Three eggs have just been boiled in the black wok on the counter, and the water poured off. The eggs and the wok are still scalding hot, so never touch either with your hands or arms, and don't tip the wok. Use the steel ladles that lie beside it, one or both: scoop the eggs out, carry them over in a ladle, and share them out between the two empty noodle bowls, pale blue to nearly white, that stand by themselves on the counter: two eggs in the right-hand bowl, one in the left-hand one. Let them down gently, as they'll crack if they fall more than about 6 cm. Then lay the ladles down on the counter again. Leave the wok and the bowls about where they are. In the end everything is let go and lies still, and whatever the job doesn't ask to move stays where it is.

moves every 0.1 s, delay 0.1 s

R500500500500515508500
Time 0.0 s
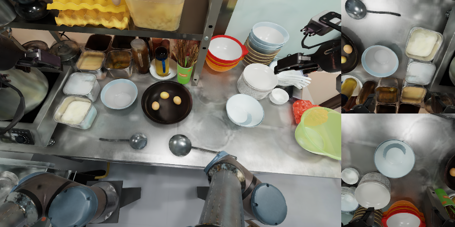C564 R593587331499589546400500498088 L408586327497588547400500494088

R500500500500530516500
R500500500500546524500
R500500500500558530500
R500500500500565534500
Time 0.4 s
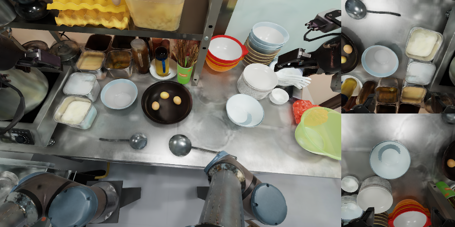C564 R593587331499589546402489519088 L408586327497588547400500494088

R500500500500569536500
R500500500500568535500
R500501500499566535500
R500501500499550526500
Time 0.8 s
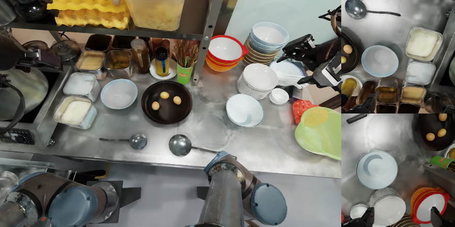C564 R593587331499589546434465566088 L408586327497588547400500494088

R500501500500533517500
R500501500500519510500
R500500500500509505500
R500500500500504502500
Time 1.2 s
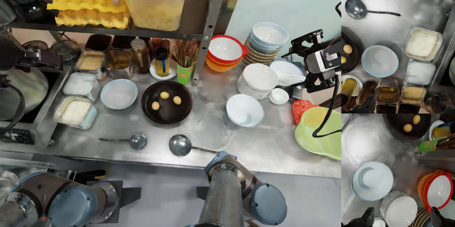C564 R593587331499589546466456583088 L408586327497588547400500494088

hold
hold
hold
R497506500499501501500
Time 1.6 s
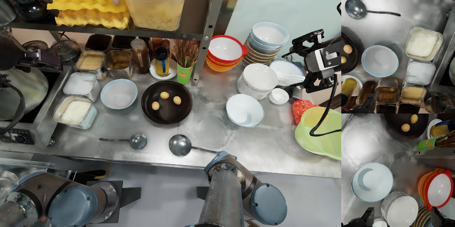C564 R593587331499589546469456584088 L408586327497588547400500494088

R488524498497503505500
R474550495494506509500
R458581488491510514500
R441610479486514518500
R450593481488512515500
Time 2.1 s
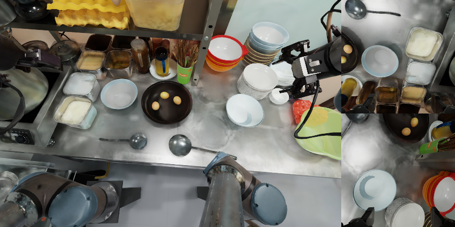C564 R588597330495590542476458587088 L408586327497588547400500494088

R439610470485514517500
R431623457482516517500
R443600462485513513500
R435614448482515513500
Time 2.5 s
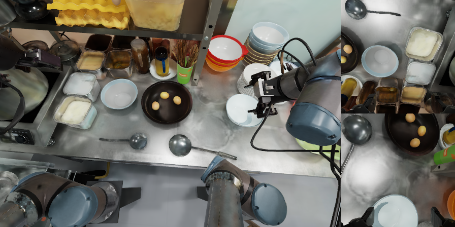C564 R573624324486594532492467594088 L408586327497588547400500494088

R452583459486511509500
R446595446483513509500
R443602435481514509500
R455582445485512507500
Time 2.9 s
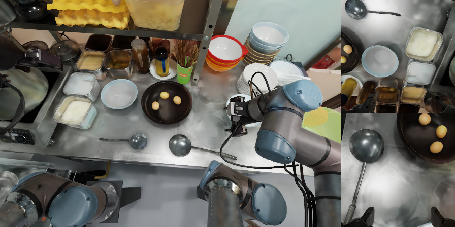C564 R560647312481596521505480598088 L408586327497588547400500494088

R455583439484512506500
R462573441486511504500
R469560449488509503500
R479542463491506502500
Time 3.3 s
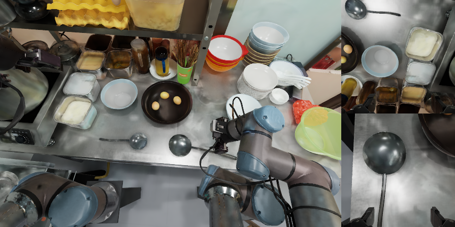C564 R549668298477597510516494598088 L408586327497588547400500494088

R487526477495503501500
R493514488497502501500
R496507494
R498504497
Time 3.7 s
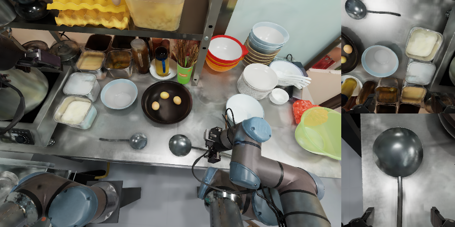C564 R545676291476597505520500598088 L408586327497588547400500494088

R499502498
hold
hold
hold
R499504500501499503460
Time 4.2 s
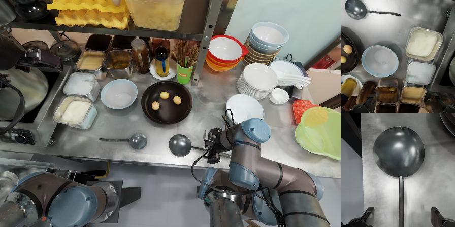C564 R545676290476597505521500598088 L408586327497588547400500494088

R498507501501498506460
R498512501502497508460
R497514501502497509490
R497517501502497508461
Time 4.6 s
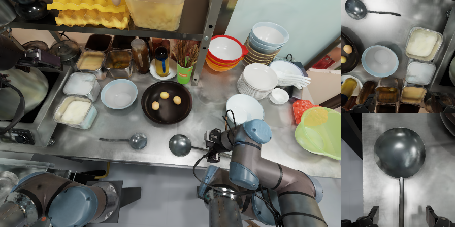C564 R545678290472596505519500598067 L408586327497588547400500494088

R497518501501498506477
R498518501501499504489
R498517501501499502489
R498516501
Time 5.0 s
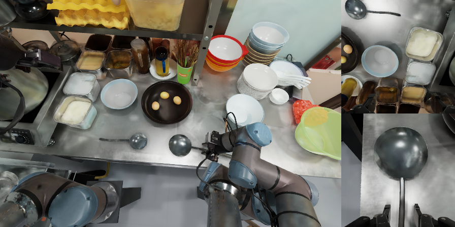C564 R544682291467594506518500598038 L408586327497588547400500494088

R498515501
R499511500
R499507500
R499504500500500500464
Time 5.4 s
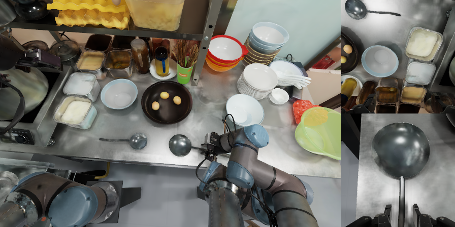C564 R544685291467594506517499598037 L408586327497588547400500494088

R499502500500500500464
R499500500500500500464
hold
R500499500500500500476
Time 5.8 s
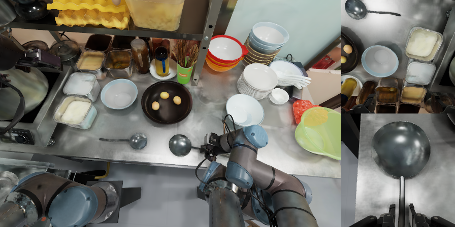C564 R544686291467594506517499598017 L408586327497588547400500494088

R500499500500500500491
R500498500500500500491
R500498500500500500491
R500494501
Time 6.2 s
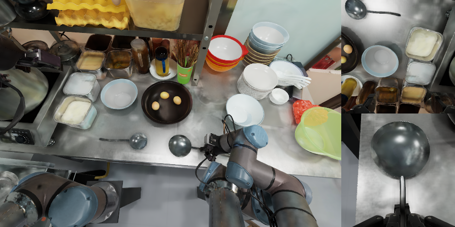C564 R544686291466594506517500598009 L408586327497588547400500494088

R501490501
R501485501
R501482501
R501479501
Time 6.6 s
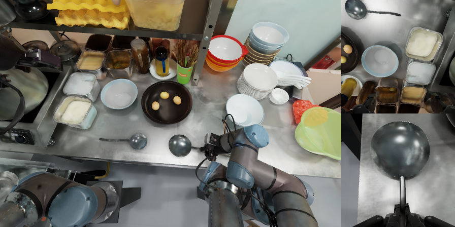C564 R543684290466594506517500598009 L408586327497588547400500494088

R501478501500500499491
R500477501
R500476501500500498491
R500475501
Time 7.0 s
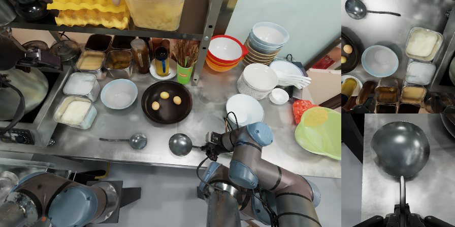C564 R544679291467594506518500598009 L408586327497588547400500494088

R500475501500500497491
R501475501
R501476501
R501476501499500497491
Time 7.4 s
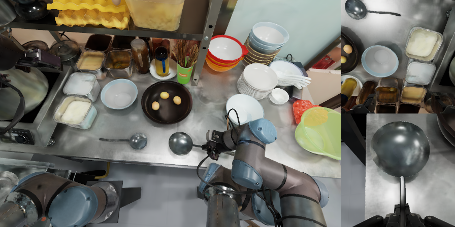C564 R544674291468595506518500598009 L408586327497588547400500494088

R500476501
R500475501
R500475501500500498491
R500476500500500498491
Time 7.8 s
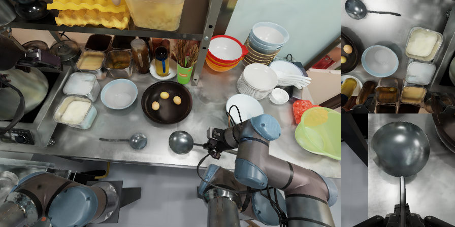C564 R544668291470595505518500598009 L408586327497588547400500494088

R500476500
R501478500500500498492
R501479501
R501484501
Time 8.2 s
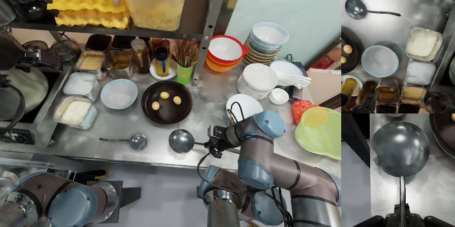C564 R544663291471596505518500598009 L408586327497588547400500494088

R500489501
R500493501
R500496501
R500498501
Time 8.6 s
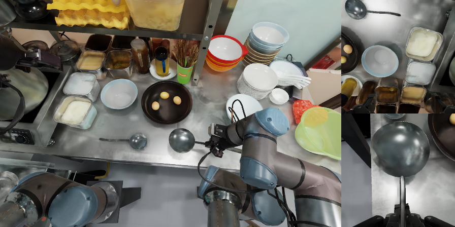C564 R544660291472596505518500598009 L408586327497588547400500494088

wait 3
R501497502500499498492
R504491506499499496492
R507482513497498494492
R510472523495498490492
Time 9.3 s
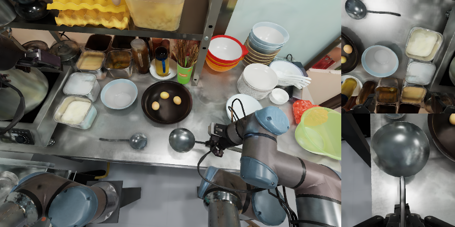C564 R544659291473596505517500598009 L408586327497588547400500494088

R511465537494498487492
R510460552494497483492
R504460569496497480492
R495463585498497478492
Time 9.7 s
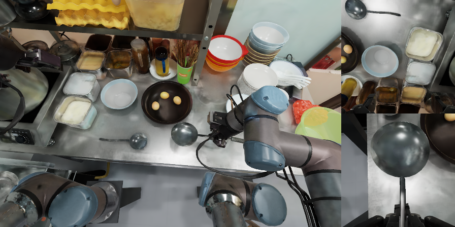C564 R547651299483599500516503599009 L408586327497588547400500494088

R481469598500497477492
R467478605503497477492
R453488606505498478492
R442497600507498480492
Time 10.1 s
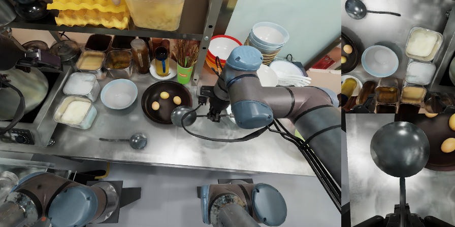C564 R544643320502600499513501599009 L408586327497588547400500494088

R437504589508498483492
R440508573508498486492
R451509553507499490492
R467507534505499494492
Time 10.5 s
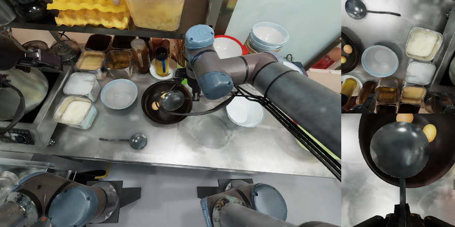C564 R530643342517598505511493599009 L408586327497588547400500494088

R480505519503499497492
R490502510
R495501505
R498500502
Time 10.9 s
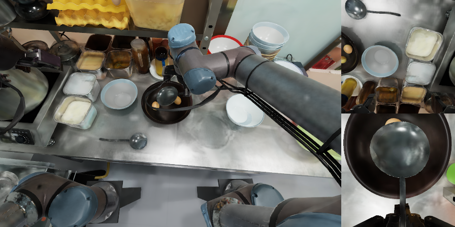C564 R523644348521598508510490599009 L408586327497588547400500494088

hold
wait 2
R500503500501501494492
R500505499502501488492
R499509498503501482492
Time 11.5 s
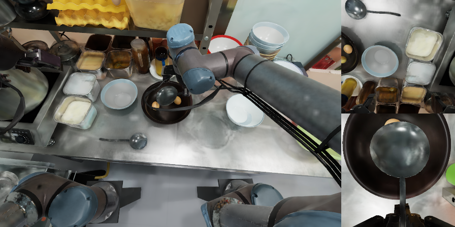C564 R523644349522597509510489599009 L408586327497588547400500494088

R498512497503501477492
R497515497503501477492
R495518497503501477492
R494519498503500480492
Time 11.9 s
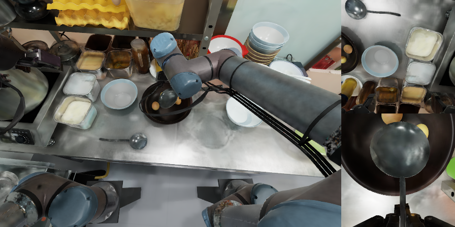C564 R523647348538592511509485598009 L408586327497588547400500494088

R493520498502500483492
R493520499502500487492
R493519499501500490492
R492516499501500494492
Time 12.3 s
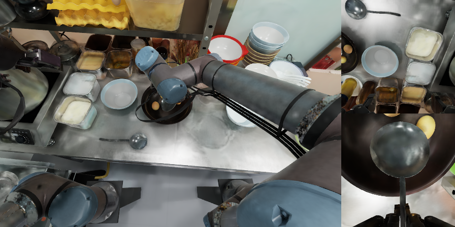C564 R521651348551585513507481598009 L408586327497588547400500494088

R491513499500500496492
R488510499
R485506500
R482504500
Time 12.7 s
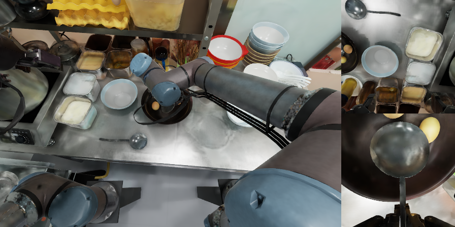C564 R519655348555583513506481598009 L408586327497588547400500494088

R481502500500500501492
R481503500500500503492
R482503500499500505492
R485506501498500510492
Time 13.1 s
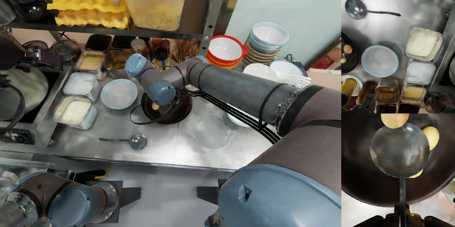C564 R514656348554583513506481598009 L408586327497588547400500494088

R488508502498500514492
R492512502497500519492
R496515502497500523492
R498519502497500526492
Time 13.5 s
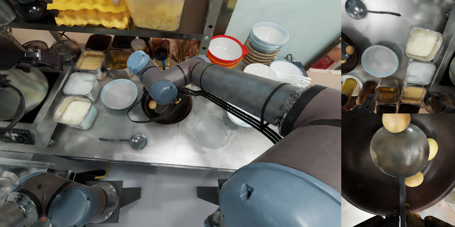C564 R511658348545589512508483598009 L408586327497588547400500494088

R499521501497500528492
R500522501497500529492
R500523501497500529492
R500521500497500528492
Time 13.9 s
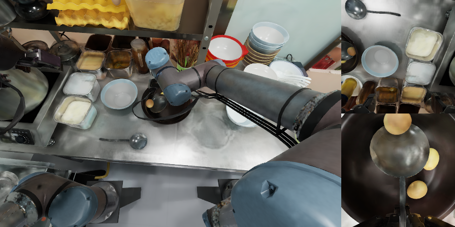C564 R510663348524597509511488599009 L408586327497588547400500494088

R500520500497500528492
R501516500497500525492
R503512500497500523492
R506506500498500519492
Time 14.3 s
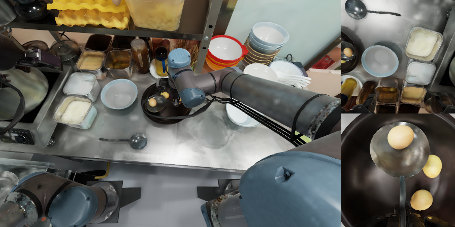C564 R510668348501600505513494599009 L408586327497588547400500494088

R508501501498500516492
R510494501499500512492
R510490501499500509492
R510486501499500506492
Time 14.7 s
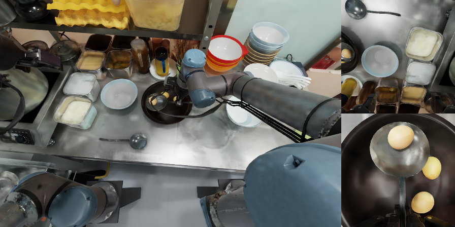C564 R512668349487599504514498599009 L408586327497588547400500494088

R510484500499500505492
R509481500499500503492
R508479500
R507477501
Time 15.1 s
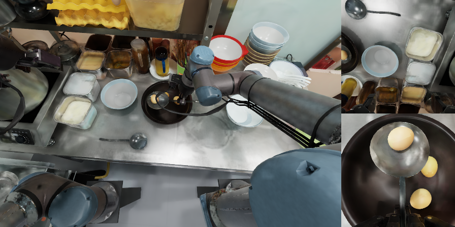C564 R514665349483599503514500599009 L408586327497588547400500494088

R507476501500500502492
R507477501
R507477501
R506478501
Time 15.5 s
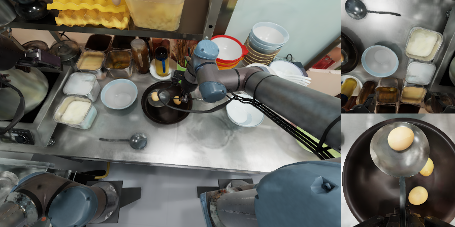C564 R516659349482598502514500599009 L408586327497588547400500494088

R506480501
R504485500
R503490500
R502494500
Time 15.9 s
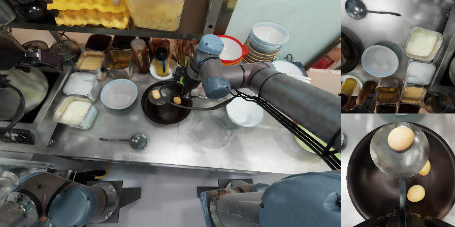C564 R517655349481598503514500599009 L408586327497588547400500494088

R501496500
R501497500
hold
hold
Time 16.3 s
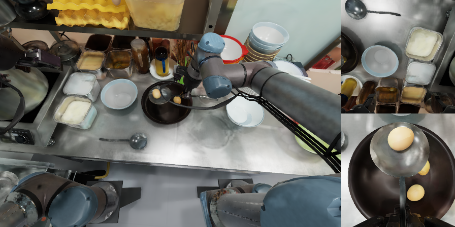C564 R517654349481598503514500599009 L408586327497588547400500494088

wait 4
R506499500500502500492
R523496499500509500492
R547490496499519500492
R575486489499531500492
R601483480499543499492
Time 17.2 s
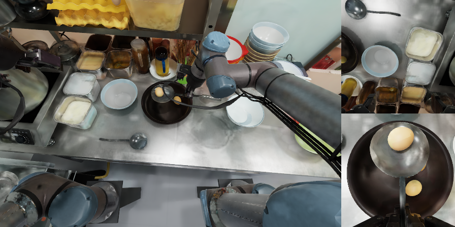C564 R522652350481598504520500598009 L408586327497588547400500494088

R620482468499553499492
R597487471499544499492
R602490459499550499492
R603494448498555499492
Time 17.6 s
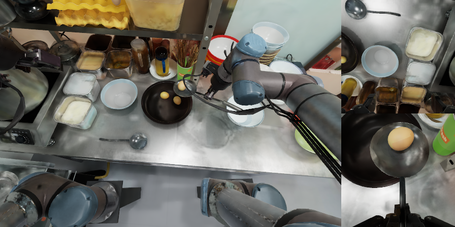C564 R548647345485598510555500583009 L408586327497588547400500494088

R607499436499562499492
R605505426499568500492
R595511422499568500492
R581516423499565500492
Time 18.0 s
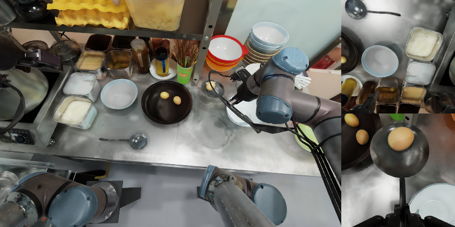C564 R573646331492598515588500547009 L408586327497588547400500494088

R565519430500559500492
R549520441500549500492
R533517456500537500492
R520512471500524500492
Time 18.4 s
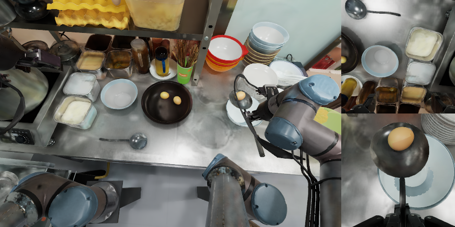C564 R591649315500598518600500499009 L408586327497588547400500494088

R511508483500514500492
R505505491500507500492
R502504495499503500492
R500503497
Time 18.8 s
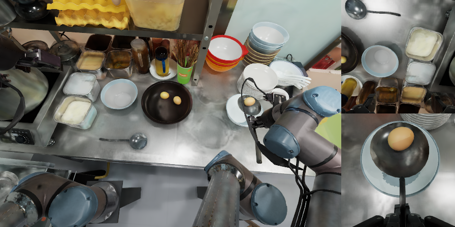C564 R595651310503598518599500484009 L408586327497588547400500494088

R500502498
R500502499
R499502499
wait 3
R499502500494500501492
R499502501489500502492
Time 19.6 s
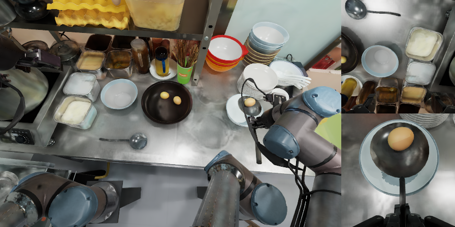C564 R595652309503598517599500483009 L408586327497588547400500494088

R499502503482500503492
R499502506477500504492
R500501508473500505492
R500500510471500505492
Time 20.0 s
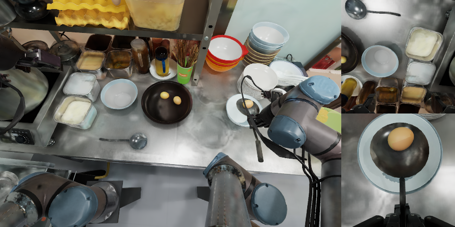C564 R595652310501600504599500483009 L408586327497588547400500494088

R501497513470500505492
R502494515470500505492
R502491516470500505492
R503488517471500505492
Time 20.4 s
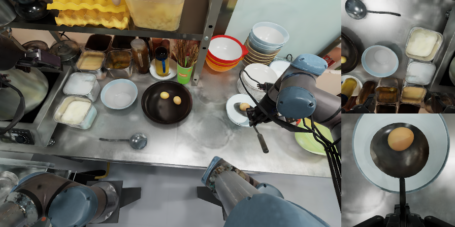C564 R595652312496598479599500483009 L408586327497588547400500494088

R502490514478500503492
R502489514479500503492
R503488514480500503492
R503487515480500503492
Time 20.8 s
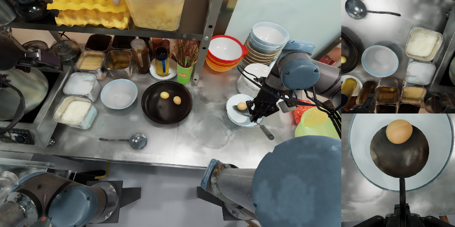C564 R595649316493591459599500483009 L408586327497588547400500494088

R503485516479500503492
R502488513484499502492
R502487513484499503492
R502487513484499503492
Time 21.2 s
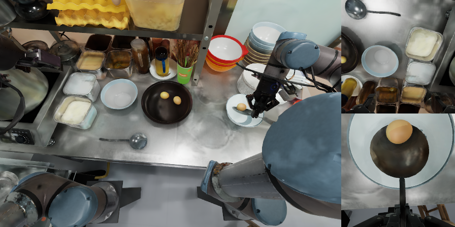C564 R596646319491583445599499483009 L408586327497588547400500494088

R503485513482500503492
R503483513481500503492
R502482510482500503492
R501481507483500503492
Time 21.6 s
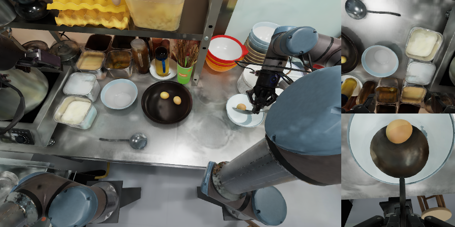C564 R596643322490574434599499483009 L408586327497588547400500494088

R501481502486500502492
R500482499489500502492
R500482495494500501492
R499481493498500500492
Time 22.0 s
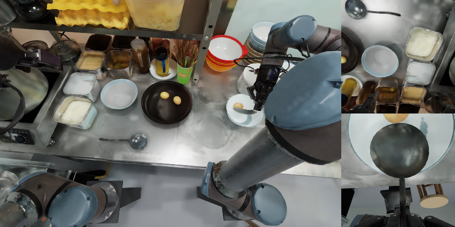C564 R596638323488565425599499483009 L408586327497588547400500494088

R498481490503500499492
R498480488507500499492
R499484490507500499492
R499486488509500499492
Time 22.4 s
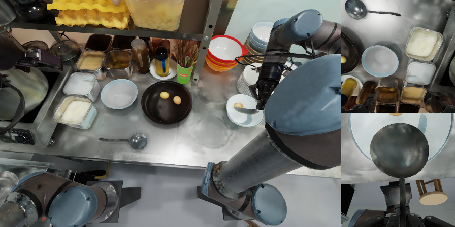C564 R596634321489566426599499484009 L408586327497588547400500494088

R498486488511500498492
R498485487513500498492
R498484486514500498492
R498484486515500498492
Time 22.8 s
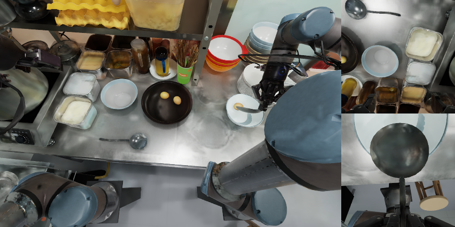C564 R596630319489572432599499484009 L408586327497588547400500494088

R498484486515500498492
R498486487514500498492
R498487488513500498492
R499491491509500498492
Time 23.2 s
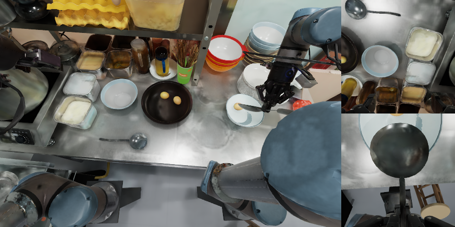C564 R595626315491580441599499484009 L408586327497588547400500494088

R499494494506500499492
R500497497504500499492
R500499498
hold
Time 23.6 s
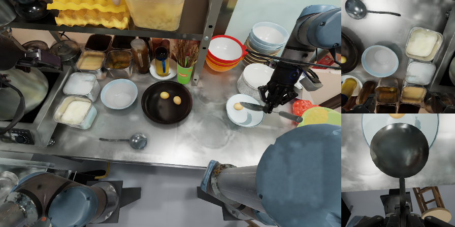C564 R595624314492584446599499484009 L408586327497588547400500494088

hold
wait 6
R496502504
R486508512503502498492
R469518525508503495492
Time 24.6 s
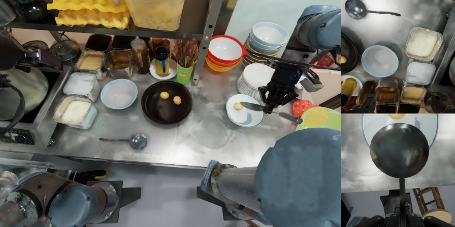C564 R595624314492585447599499483009 L408586327497588547400500494088

R447528539513505493492
R422537550518506492492
R397543556523508493492
R413535544519506496492
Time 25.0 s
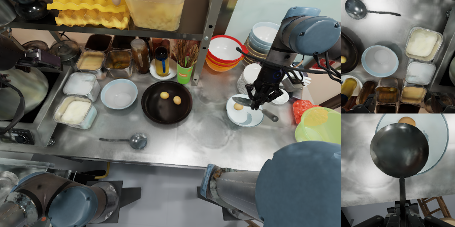C564 R584630322495590456598496480009 L408586327497588547400500494088

R396535541521507499492
R379534534522508502492
R400526524518506503492
R382525517519507506492
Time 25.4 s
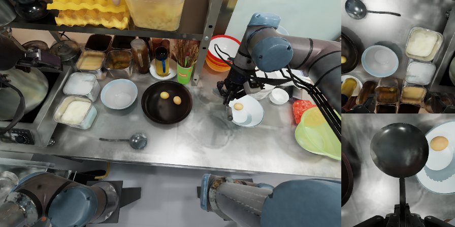C564 R559639332494596474596498473009 L408586327497588547400500494088

R370522506519507510492
R394516501515505509492
R384514491514505512492
R384510480513504514492
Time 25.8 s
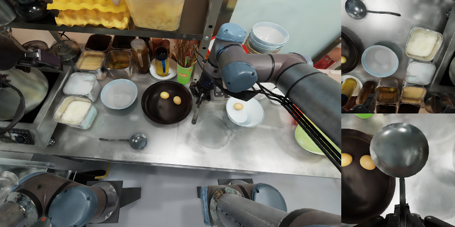C564 R531645335487599489594509468009 L408586327497588547400500494088

R384507472511504515492
R395505468509503515492
R418502471506502512492
R445501478504501508492
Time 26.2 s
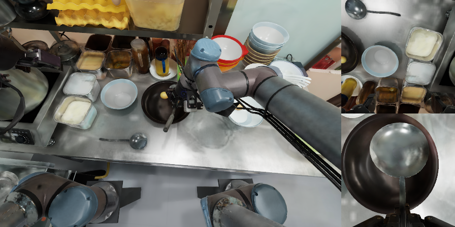C564 R504647330476597499591523467009 L408586327497588547400500494088

R468500486502500505492
R483500492
R492500496
R496500498
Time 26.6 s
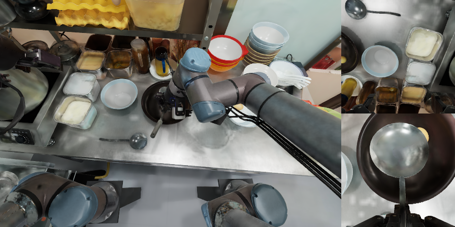C564 R494647325470596501590528467009 L408586327497588547400500494088

R497500499
hold
hold
hold
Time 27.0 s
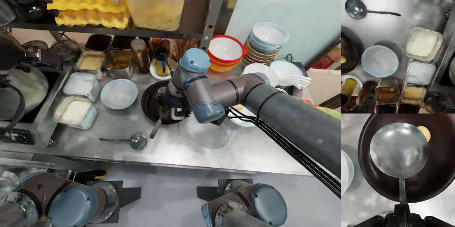C564 R494647325470595501590529467009 L408586327497588547400500494088

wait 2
R500504500498501504492
R499508500495501508492
R499513499493501513492
R499517499491501517492
R500519499490501518492
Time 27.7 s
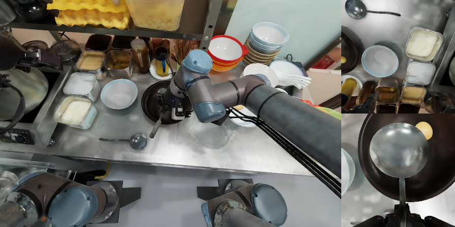C564 R493649325465594498588533465009 L408586327497588547400500494088

R500521500490501518492
R502521501491500517492
R503522502492500515492
R504521502494500512492
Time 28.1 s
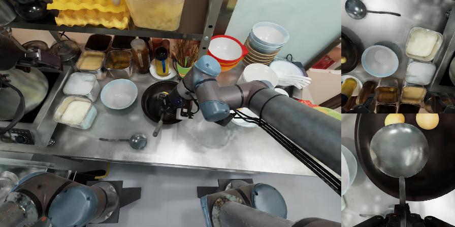C564 R493653325451587491582542462009 L408586327497588547400500494088

R505521502495500510492
R505519502497500507492
R506517503498500505492
R508514504499500503492
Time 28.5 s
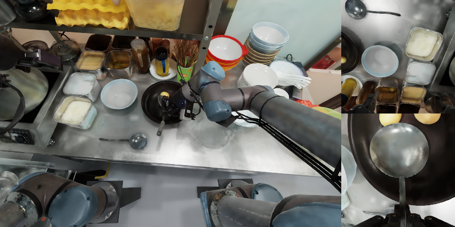C564 R494658325444582487578547460009 L408586327497588547400500494088

R510511506
R513507508
R515504510
R516502511
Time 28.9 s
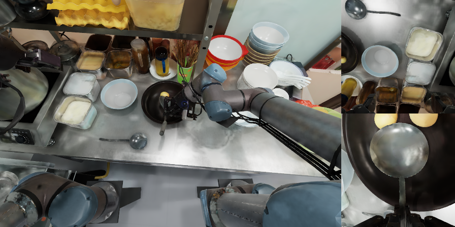C564 R496661326443581486578549460009 L408586327497588547400500494088

R517501512
R516501512501500497492
R516501512503500495492
R514503511505500490492
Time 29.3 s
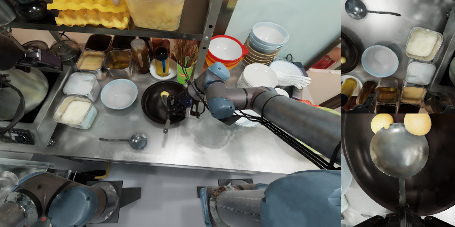C564 R499662329443581486578548460009 L408586327497588547400500494088

R512505510507500487492
R509507509509501482492
R507509507511500479492
R505511506513500476492
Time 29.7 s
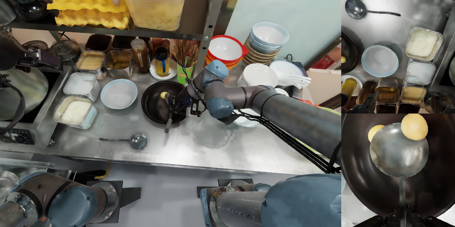C564 R502663331451587490582542462009 L408586327497588547400500494088

R505513506514500475492
R504514505515500474492
R504514504515500473492
R503513503514501474492
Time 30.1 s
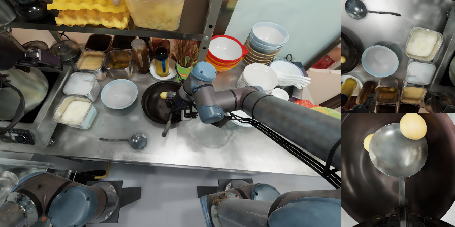C564 R503667332470595501590528466009 L408586327497588547400500494088

R503511502514501474492
R500507501512500478492
R498503501511500481492
R495497499509500485492
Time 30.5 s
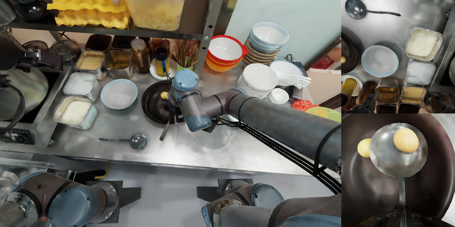C564 R504670332491599512594512468009 L408586327497588547400500494088

R493493498507500488492
R492489497505500491492
R492485497504500493492
R493483497503500495492
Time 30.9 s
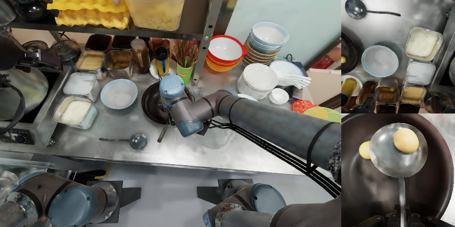C564 R502669332502598518595504469009 L408586327497588547400500494088

R493481497502500496492
R493478497
R494477497
R494476498
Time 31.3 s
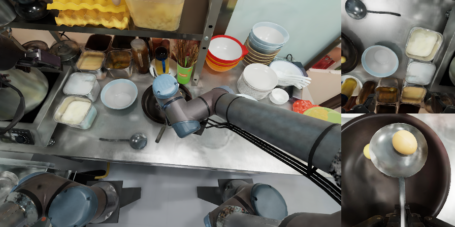C564 R501665331505598520595501469009 L408586327497588547400500494088

R495476498
R495476498
R495476498501500499492
R495478498
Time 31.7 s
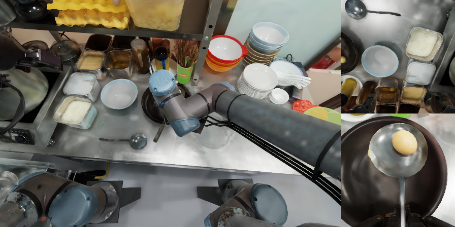C564 R499660330506598520595501469009 L408586327497588547400500494088

R496479498
R497484499
R498489499
R499493500
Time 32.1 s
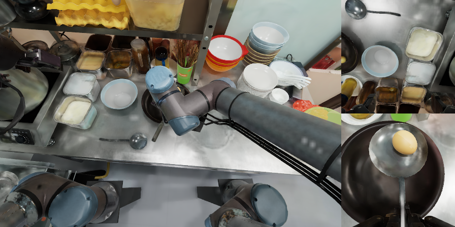C564 R498655330507598521595500469009 L408586327497588547400500494088

R500496500
R500497501
R500498501
hold
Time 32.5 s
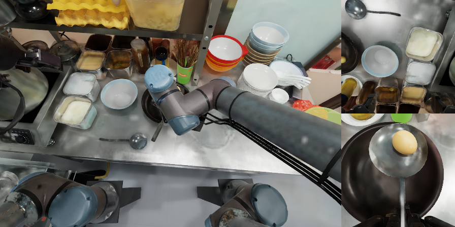C564 R498654330507598521595500469009 L408586327497588547400500494088

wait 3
R510498502500503500492
R536495506500509500492
R572492510500519500492
R611491508499529500492
R641491500499538501492
R617494496499532501492
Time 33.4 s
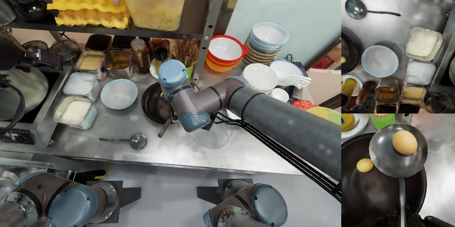C564 R512652332509598520590500457009 L408586327497588547400500494088

R625497484499536501492
R623501472498538502492
R622505462498540502492
R609507458498538502492
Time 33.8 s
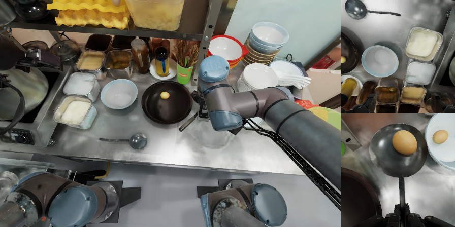C564 R544650331514598516573501431009 L408586327497588547400500494088

R583508462499530501492
R554507472499521501492
R531506482500512500492
R515504489500507500492
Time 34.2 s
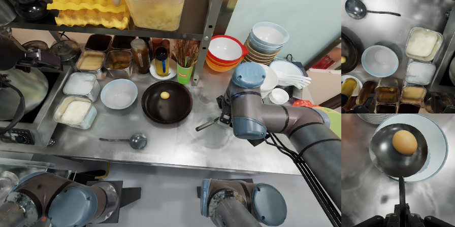C564 R566651322516598511552501415009 L408586327497588547400500494088

R507503494500503500492
R503502496
R502502498
R501502498
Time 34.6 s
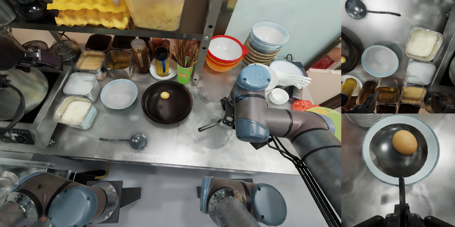C564 R568652321517598511549501413009 L408586327497588547400500494088

R501502499
R501502499
R500502499
R500502499
R500502499
R500502499
R500502499
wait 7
R500500499497500505492
R500500498494500510492
R500501496490500516492
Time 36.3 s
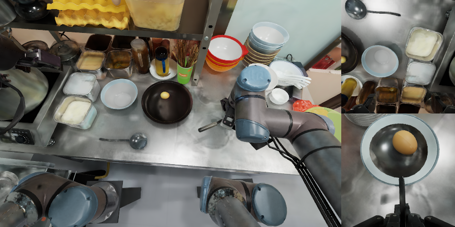C564 R569652320516598509549501413009 L408586327497588547400500494088

R501500497488499521492
R502500497486499524492
R503498498485499526492
R505495500485500527492
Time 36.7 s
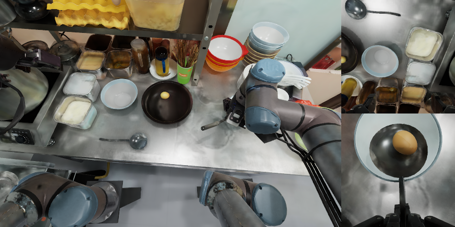C564 R569653319500600499549499413009 L408586327497588547400500494088

R506491502484500528492
R508488504485500527492
R510486505485500526492
R511484507486500525492
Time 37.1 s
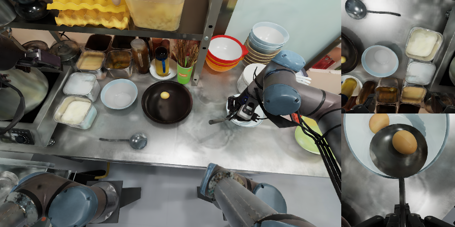C564 R570652319478597486550498413009 L408586327497588547400500494088

R513483508487500523492
R514482509488500522492
R514482509488500521492
R511486507491501515492
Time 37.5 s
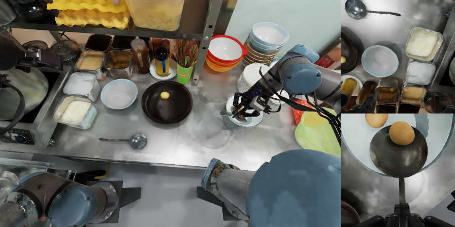C564 R573648321460588475550498414009 L408586327497588547400500494088

R511486507492501515492
R511485507492501515492
R511483507491500516492
R510482507491500516492
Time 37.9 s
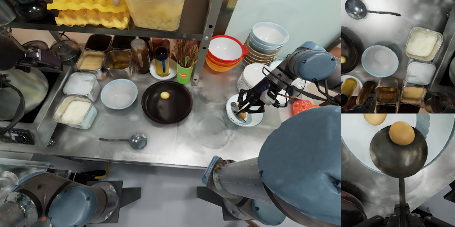C564 R576645323449580468550498413009 L408586327497588547400500494088

R508481505491500515492
R505481503492500514492
R501480501494500511492
R499480500495500509492
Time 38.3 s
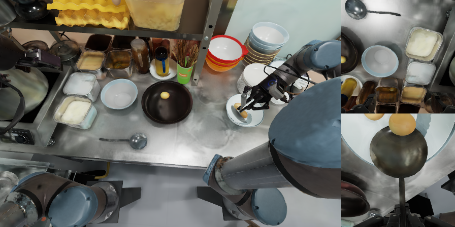C564 R578640324439570462551498414009 L408586327497588547400500494088

R496479498498500504492
R495479498500500500492
R494479497503500495492
R493477496505500491492
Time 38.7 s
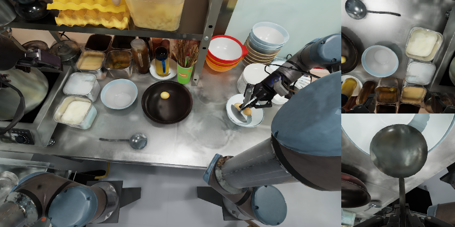C564 R577636324436566461551498414009 L408586327497588547400500494088

R494482497505500491492
R494482497506500489492
R493482496507500488492
R493482496508500487492
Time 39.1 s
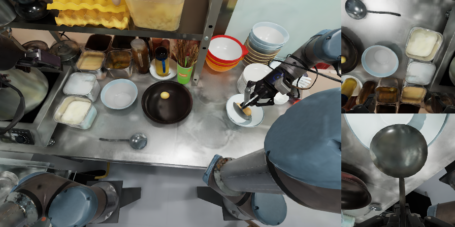C564 R576631323441572464550498414009 L408586327497588547400500494088

R493481495508500486492
R493482496508500486492
R494483496508500486492
R495487497506500490492
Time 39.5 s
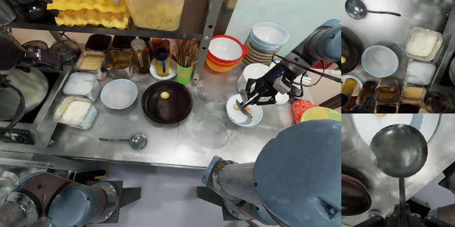C564 R574627322450581469550498413009 L408586327497588547400500494088

R497492498504500493492
R498495499502500496492
R498498499
R499499499
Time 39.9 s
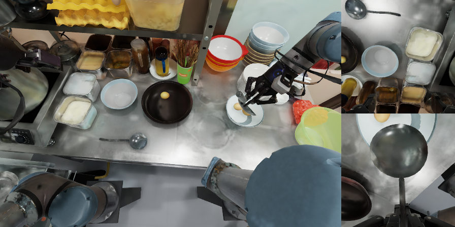C564 R574624322455585473550498413009 L408586327497588547400500494088

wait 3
R496501501501497500492
R489505506503489499492
R476511513507477498492
R461518521511464498492
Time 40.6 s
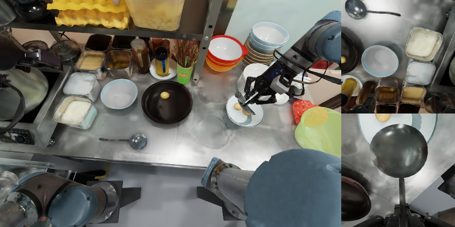C564 R573625322457586472552499415009 L408586327497588547400500494088

R443524528515451498492
R425529532518439498492
R408532532520431498492
R394534528521426499492
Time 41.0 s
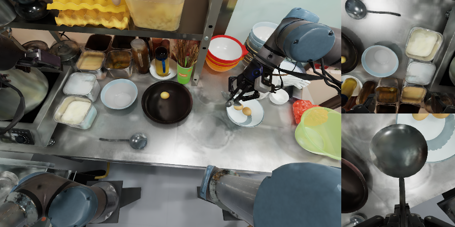C564 R560630327470590468580506440009 L408586327497588547400500494088

R384534521521425500492
R381532513520427501492
R386529504518434501492
R400524498515444501492
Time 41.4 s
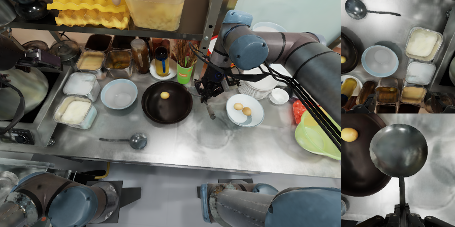C564 R534638333489595472599511499009 L408586327497588547400500494088

R423518495511458501492
R449511496507472501492
R470506497504484501492
R484503499502492500492
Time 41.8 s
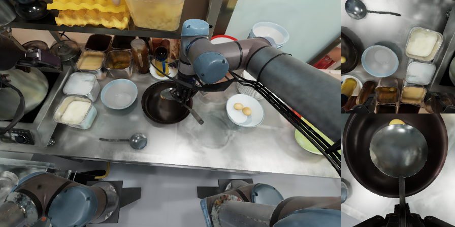C564 R514643332498598479592510538009 L408586327497588547400500494088

R492501500501496500492
R496500501
R498500501
hold
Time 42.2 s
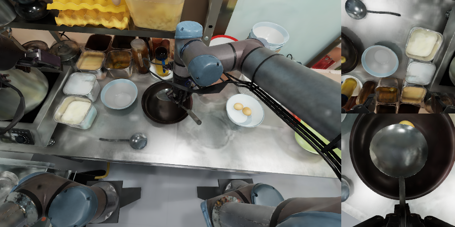C564 R512644331499598480590510542009 L408586327497588547400500494088

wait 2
R500503500499500500492
R500507499497500499492
R501512497495500499492
R501516495493500499492
R501519495491500498492
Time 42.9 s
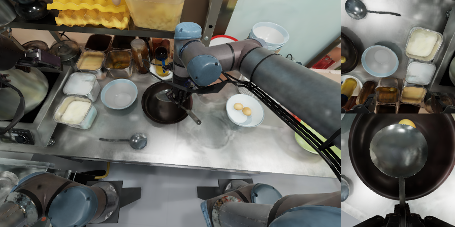C564 R512645331499598478590510542009 L408586327497588547400500494088

R501521495490500498492
R501522497489500498492
R501522498489500498492
R501522501488500498492
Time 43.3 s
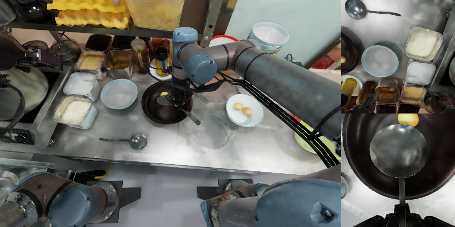C564 R512650330501596471590512542009 L408586327497588547400500494088

R500522502488500498492
R500521504490500498492
R500519505492500498492
R499516507495500499492
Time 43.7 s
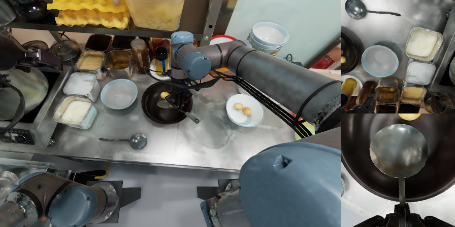C564 R512656330503592462590514541009 L408586327497588547400500494088

R498513509497501499492
R497509512
R497506515
R496503518
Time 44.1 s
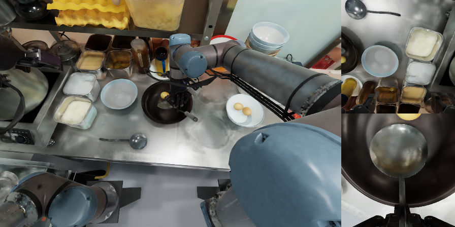C564 R511659332504591459590514540009 L408586327497588547400500494088

R496502520
R496501520501500500491
R496501520
R496501519504500501491
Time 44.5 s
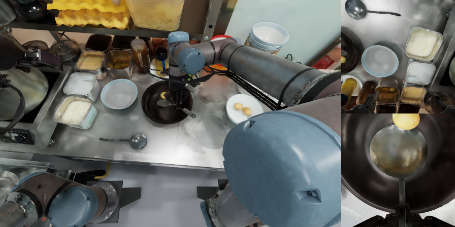C564 R510660337504591459591514540009 L408586327497588547400500494088

R496502518506500502491
R496505516511500503491
R497507514514500504491
R498511511518500504491
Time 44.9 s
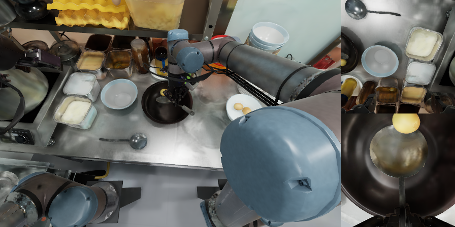C564 R509660341503593464590514541009 L408586327497588547400500494088

R498513509522500505491
R498516508525500505491
R498518506528500506491
R499518504528500506492
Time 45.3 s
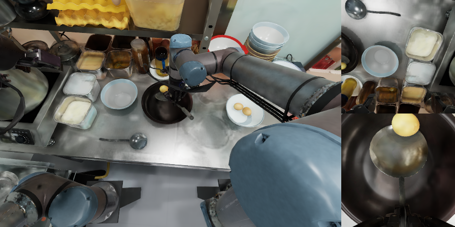C564 R508664344499598480590510543009 L408586327497588547400500494088

R499517502528500506492
R500513499525500506492
R501509497522500505492
R502503494517501504492
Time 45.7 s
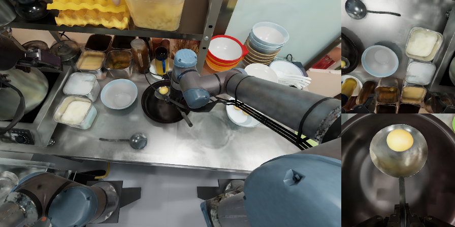C564 R508668345493600503589505545009 L408586327497588547400500494088

R502498492514501503492
R502493490510501502492
R502489490508500502492
R502485490506500501492
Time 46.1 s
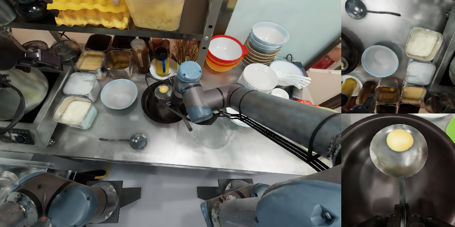C564 R508668343490598515589502545009 L408586327497588547400500494088

R502482490504500501492
R502480491503500501492
R502479492
R502479492
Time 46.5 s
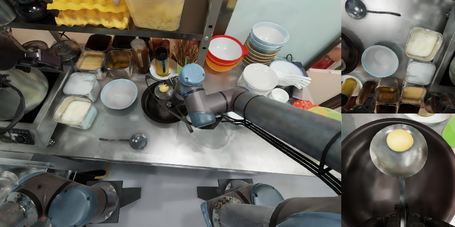C564 R509664341489598519589501545009 L408586327497588547400500494088

R501478492
R501478493501500500492
R501478494
R501479495
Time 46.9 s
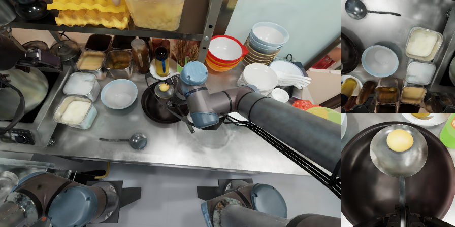C564 R509659339489597520589501545009 L408586327497588547400500494088

R501480495
R501485496
R500489497
R500493499
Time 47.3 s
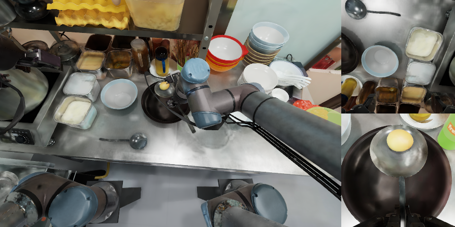C564 R510655338489597521589500545009 L408586327497588547400500494088

R500496500
R500498500
hold
hold
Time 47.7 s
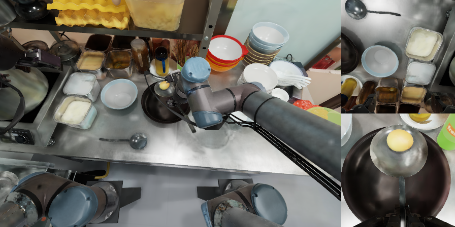C564 R510654338489597521589500545009 L408586327497588547400500494088

R497498502501498500492
R488496508501492500492
R474494517501484500492
R457492527500474499492
R440492535500464499492
R426493540500457498492
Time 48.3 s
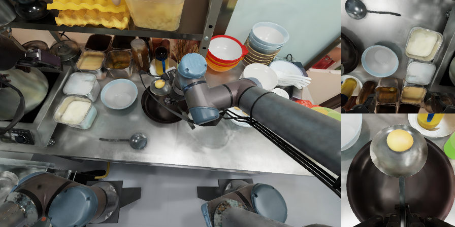C564 R504652341487597520583500555009 L408586327497588547400500494088

R415495542500451499492
R409499541501449499492
R408502537501450500492
R413505531501454500492
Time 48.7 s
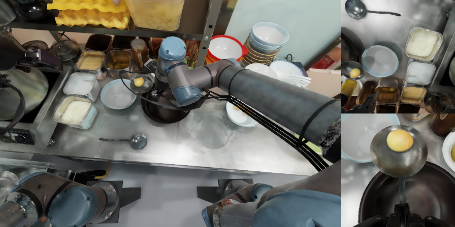C564 R485651351482597514556499583009 L408586327497588547400500494088

R425506523501460500492
R443506516501470500492
R462505509501480500492
R478503505500488501492
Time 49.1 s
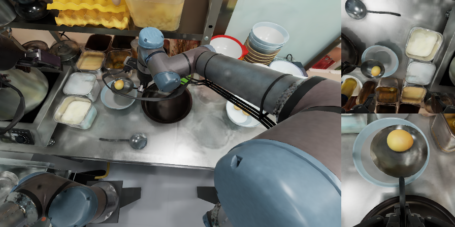C564 R467652357478597508525498597009 L408586327497588547400500494088

R488502502500494501492
R494501501
R497501500
hold
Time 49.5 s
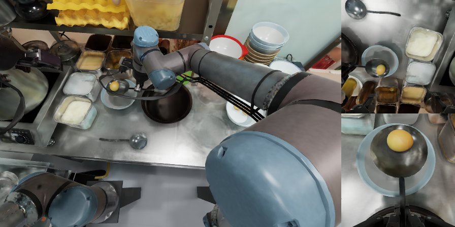C564 R463652358477597507518498598009 L408586327497588547400500494088

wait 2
R499503500504500496491
R499506499509500493491
R499510499514500488491
R498514497518500485492
R498515496521500483491
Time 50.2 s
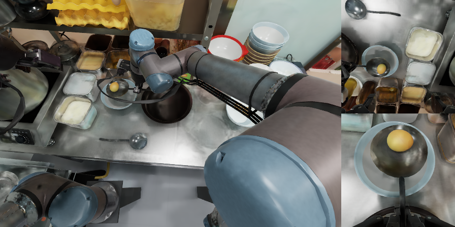C564 R462654358482597513518490598009 L408586327497588547400500494088

R497514495522500481491
R496511493523500481491
R496508492524500480491
R495504491524500480491
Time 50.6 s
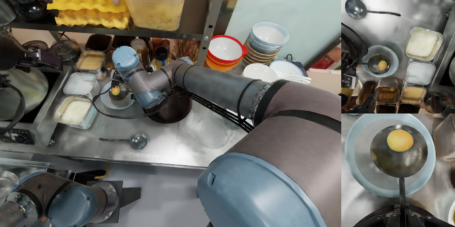C564 R461657357496595530514470594009 L408586327497588547400500494088

R494501491525500479492
R493497490525501479491
R493493490525501480492
R493490489525501480492
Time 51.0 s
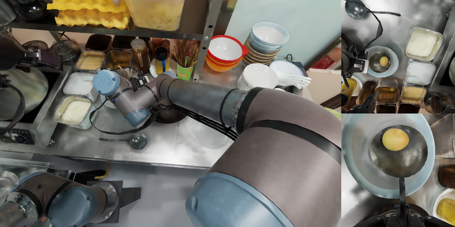C564 R460657355511586549507450586009 L408586327497588547400500494088

R493488489525500480492
R494486491523500481492
R495484493522500482492
R497483497519500485492
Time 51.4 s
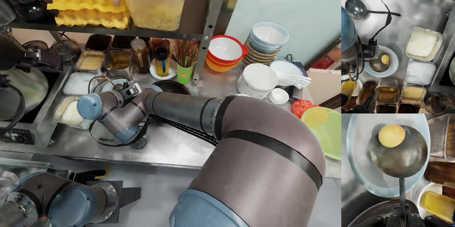C564 R458655352524571566498433574009 L408586327497588547400500494088

R499482500516500487492
R502482503512500491492
R504481505509500493492
R505481506504500497492
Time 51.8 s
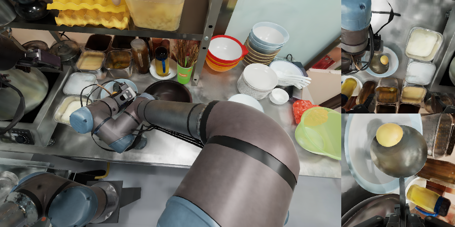C564 R458651352532558575490424564009 L408586327497588547400500494088

R505480507500500500492
R506480507496500503492
R507477508493500505492
R507477507491500507492
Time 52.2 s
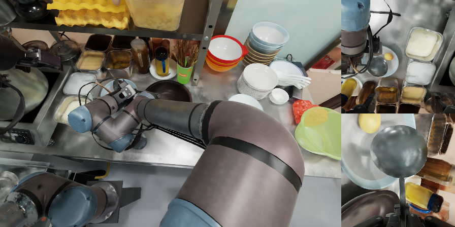C564 R459647353532557576489423563009 L408586327497588547400500494088

R507477507490500508492
R506477507490501509492
R506477507489501509492
R506477507489501510492
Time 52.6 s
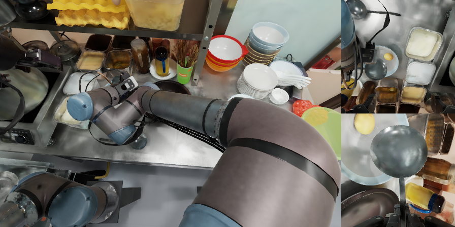C564 R460642355528565571494428569009 L408586327497588547400500494088

R506477507489500510492
R506479506490500509492
R506481506490500508492
R505486504493500506492
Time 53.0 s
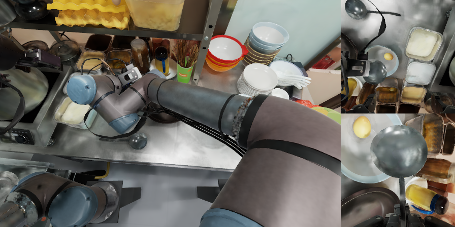C564 R461637356523573564499434575009 L408586327497588547400500494088

R504490503495500504492
R502493502498500502492
R502496501
R501497501
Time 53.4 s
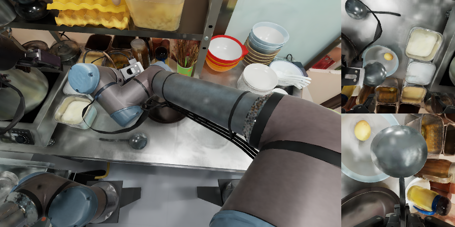C564 R462635357520577560501438579009 L408586327497588547400500494088

R501498501
R501498501
R501498501
R501498501
R501498501
R501498501
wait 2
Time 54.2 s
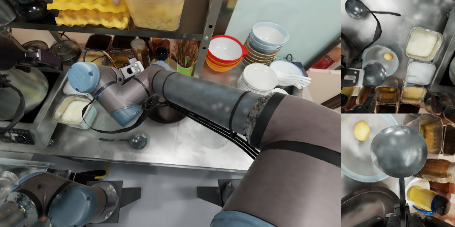C564 R462634357520577561502438578009 L408586327497588547400500494088

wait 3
R506501500498500500492
R524502502495500499492
R552504503490500498492
R585508501484500496492
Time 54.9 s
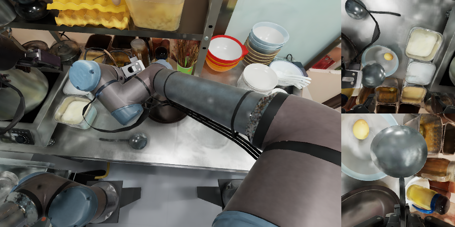C564 R464633358520578560502439579009 L408586327497588547400500494088

R616511494477500496492
R641516481472499498492
R615514480477499499492
R624518464474499502492
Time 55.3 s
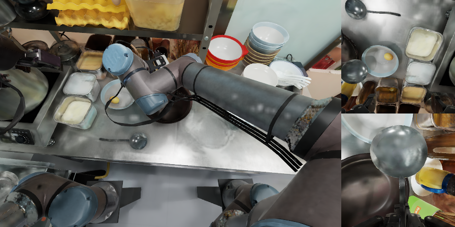C564 R489635358523586546500453588009 L408586327497588547400500494088

R627523445472499506492
R600520451477499506492
R603526432475499511492
R597532415475499516492
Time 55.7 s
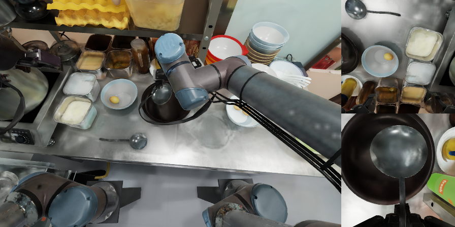C564 R519639349520594527500473596009 L408586327497588547400500494088

R574527428480499514492
R567533414481499519492
R552538407483500523492
R540544400485500528492
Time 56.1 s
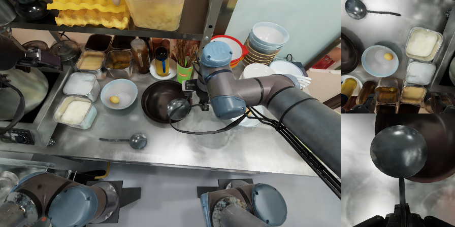C564 R540646331509599509501491600009 L408586327497588547400500494088

R523547401489502532492
R507548412494503533492
R493546428498504531492
R485542446502504528492
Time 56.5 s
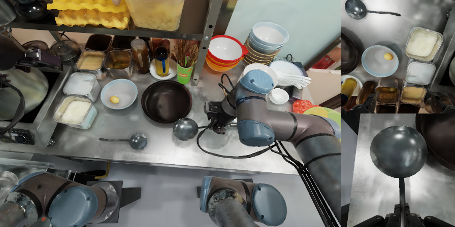C564 R548656307485599498503503600009 L408586327497588547400500494088

R482535462504504523492
R485527476504504517492
R489518486503503511492
R493511493502502506492
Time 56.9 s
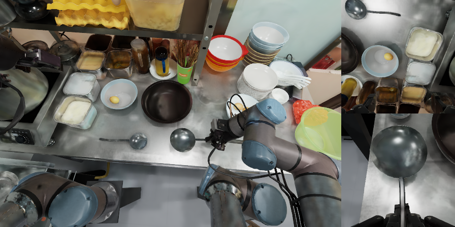C564 R545665296465594500505502600009 L408586327497588547400500494088

R496506496501501503492
R497503498
R498502498
R498502499
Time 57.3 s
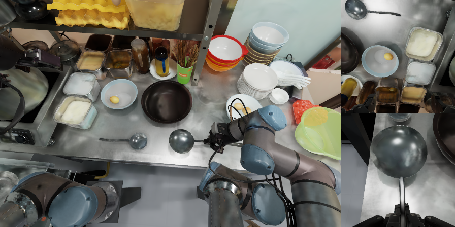C564 R544666295462593502506500600009 L408586327497588547400500494088

R498502499
R499501499
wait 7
R499505500
R499508500
R500513500
R500516500
R500519500
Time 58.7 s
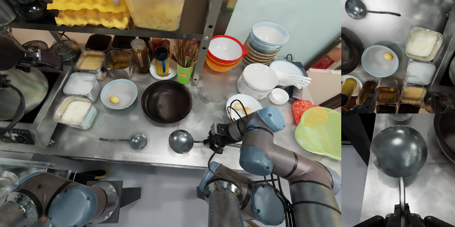C564 R544668295462592502507501600009 L408586327497588547400500494088

R500520500
R500521500
R500522500499500501492
R500522500
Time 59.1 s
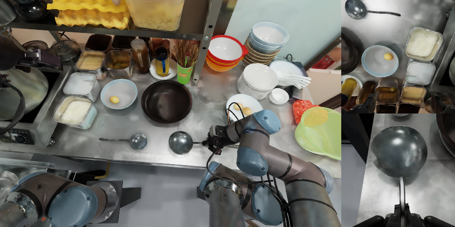C564 R544673295462592502507501600009 L408586327497588547400500494088

R500522500
R500521500
R500521500
R500519500
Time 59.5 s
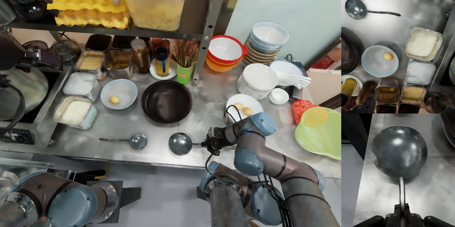C564 R544678295461592501507502600009 L408586327497588547400500494088

R500518500
R500515501
R500513501
R500509501
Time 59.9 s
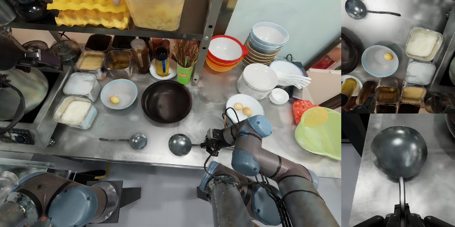C564 R544683295461592501507502600009 L408586327497588547400500494088

R500506500
R500503500500500500537
R500501500500500500537
R500499500500500500537
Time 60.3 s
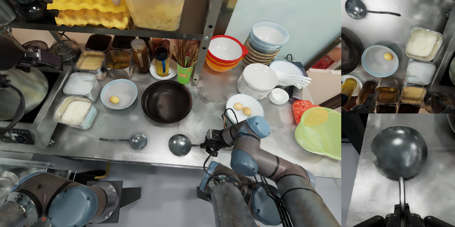C564 R544685295461592501507502600009 L408586327497588547400500494088

R500498500500500500537
R501494500500500500528
R502490501500500500511
R503485501
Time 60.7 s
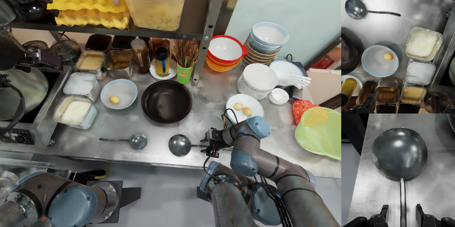C564 R543684294460592501507502600046 L408586327497588547400500494088

R503481502
R503479501
R503477501
R503476501
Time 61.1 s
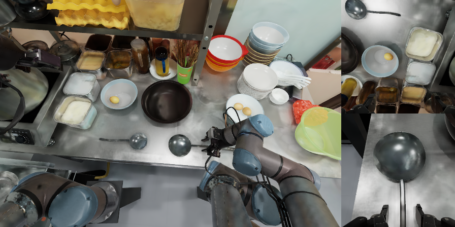C564 R544680294460592501507502600046 L408586327497588547400500494088

R503475501
R502475501
R502475501
R502476501
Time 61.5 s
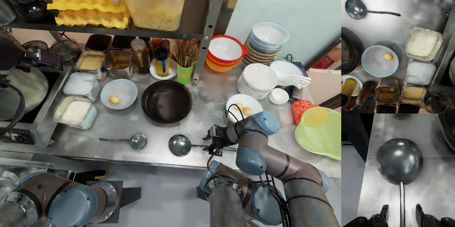C564 R544675295460592501507502600046 L408586327497588547400500494088

R501476501
R501477501
R501478501
R501484501
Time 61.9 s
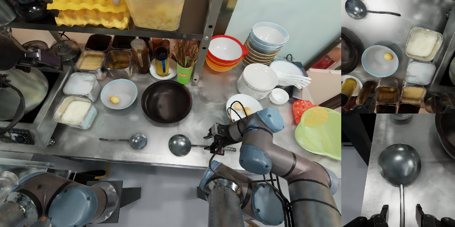C564 R544669295460592501507502600046 L408586327497588547400500494088

R501489501
R501493501
R501496501
R501497501
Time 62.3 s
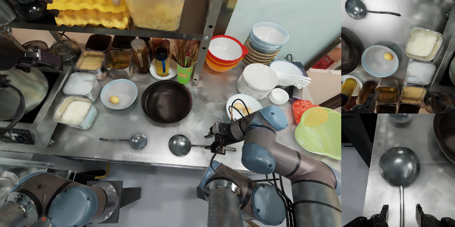C564 R544667295460592501507502600046 L408586327497588547400500494088

R501498501
R501498501
hold
hold
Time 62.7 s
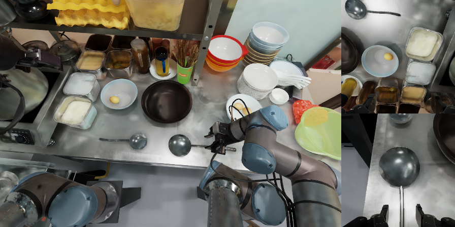C564 R544666295460592501507502600046 L408586327497588547400500494088

hold
hold
hold
hold
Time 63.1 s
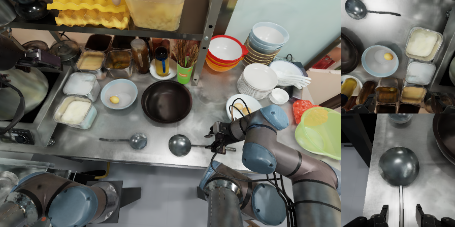C564 R545666295460592501507502600046 L408586327497588547400500494088

hold
hold
hold
hold
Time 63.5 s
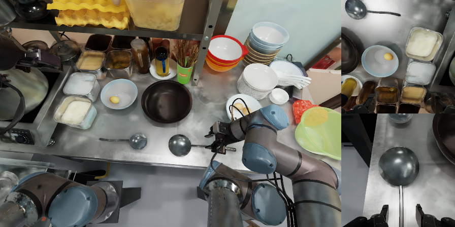C564 R545666295461592501507502600046 L408586327497588547400500494088

done
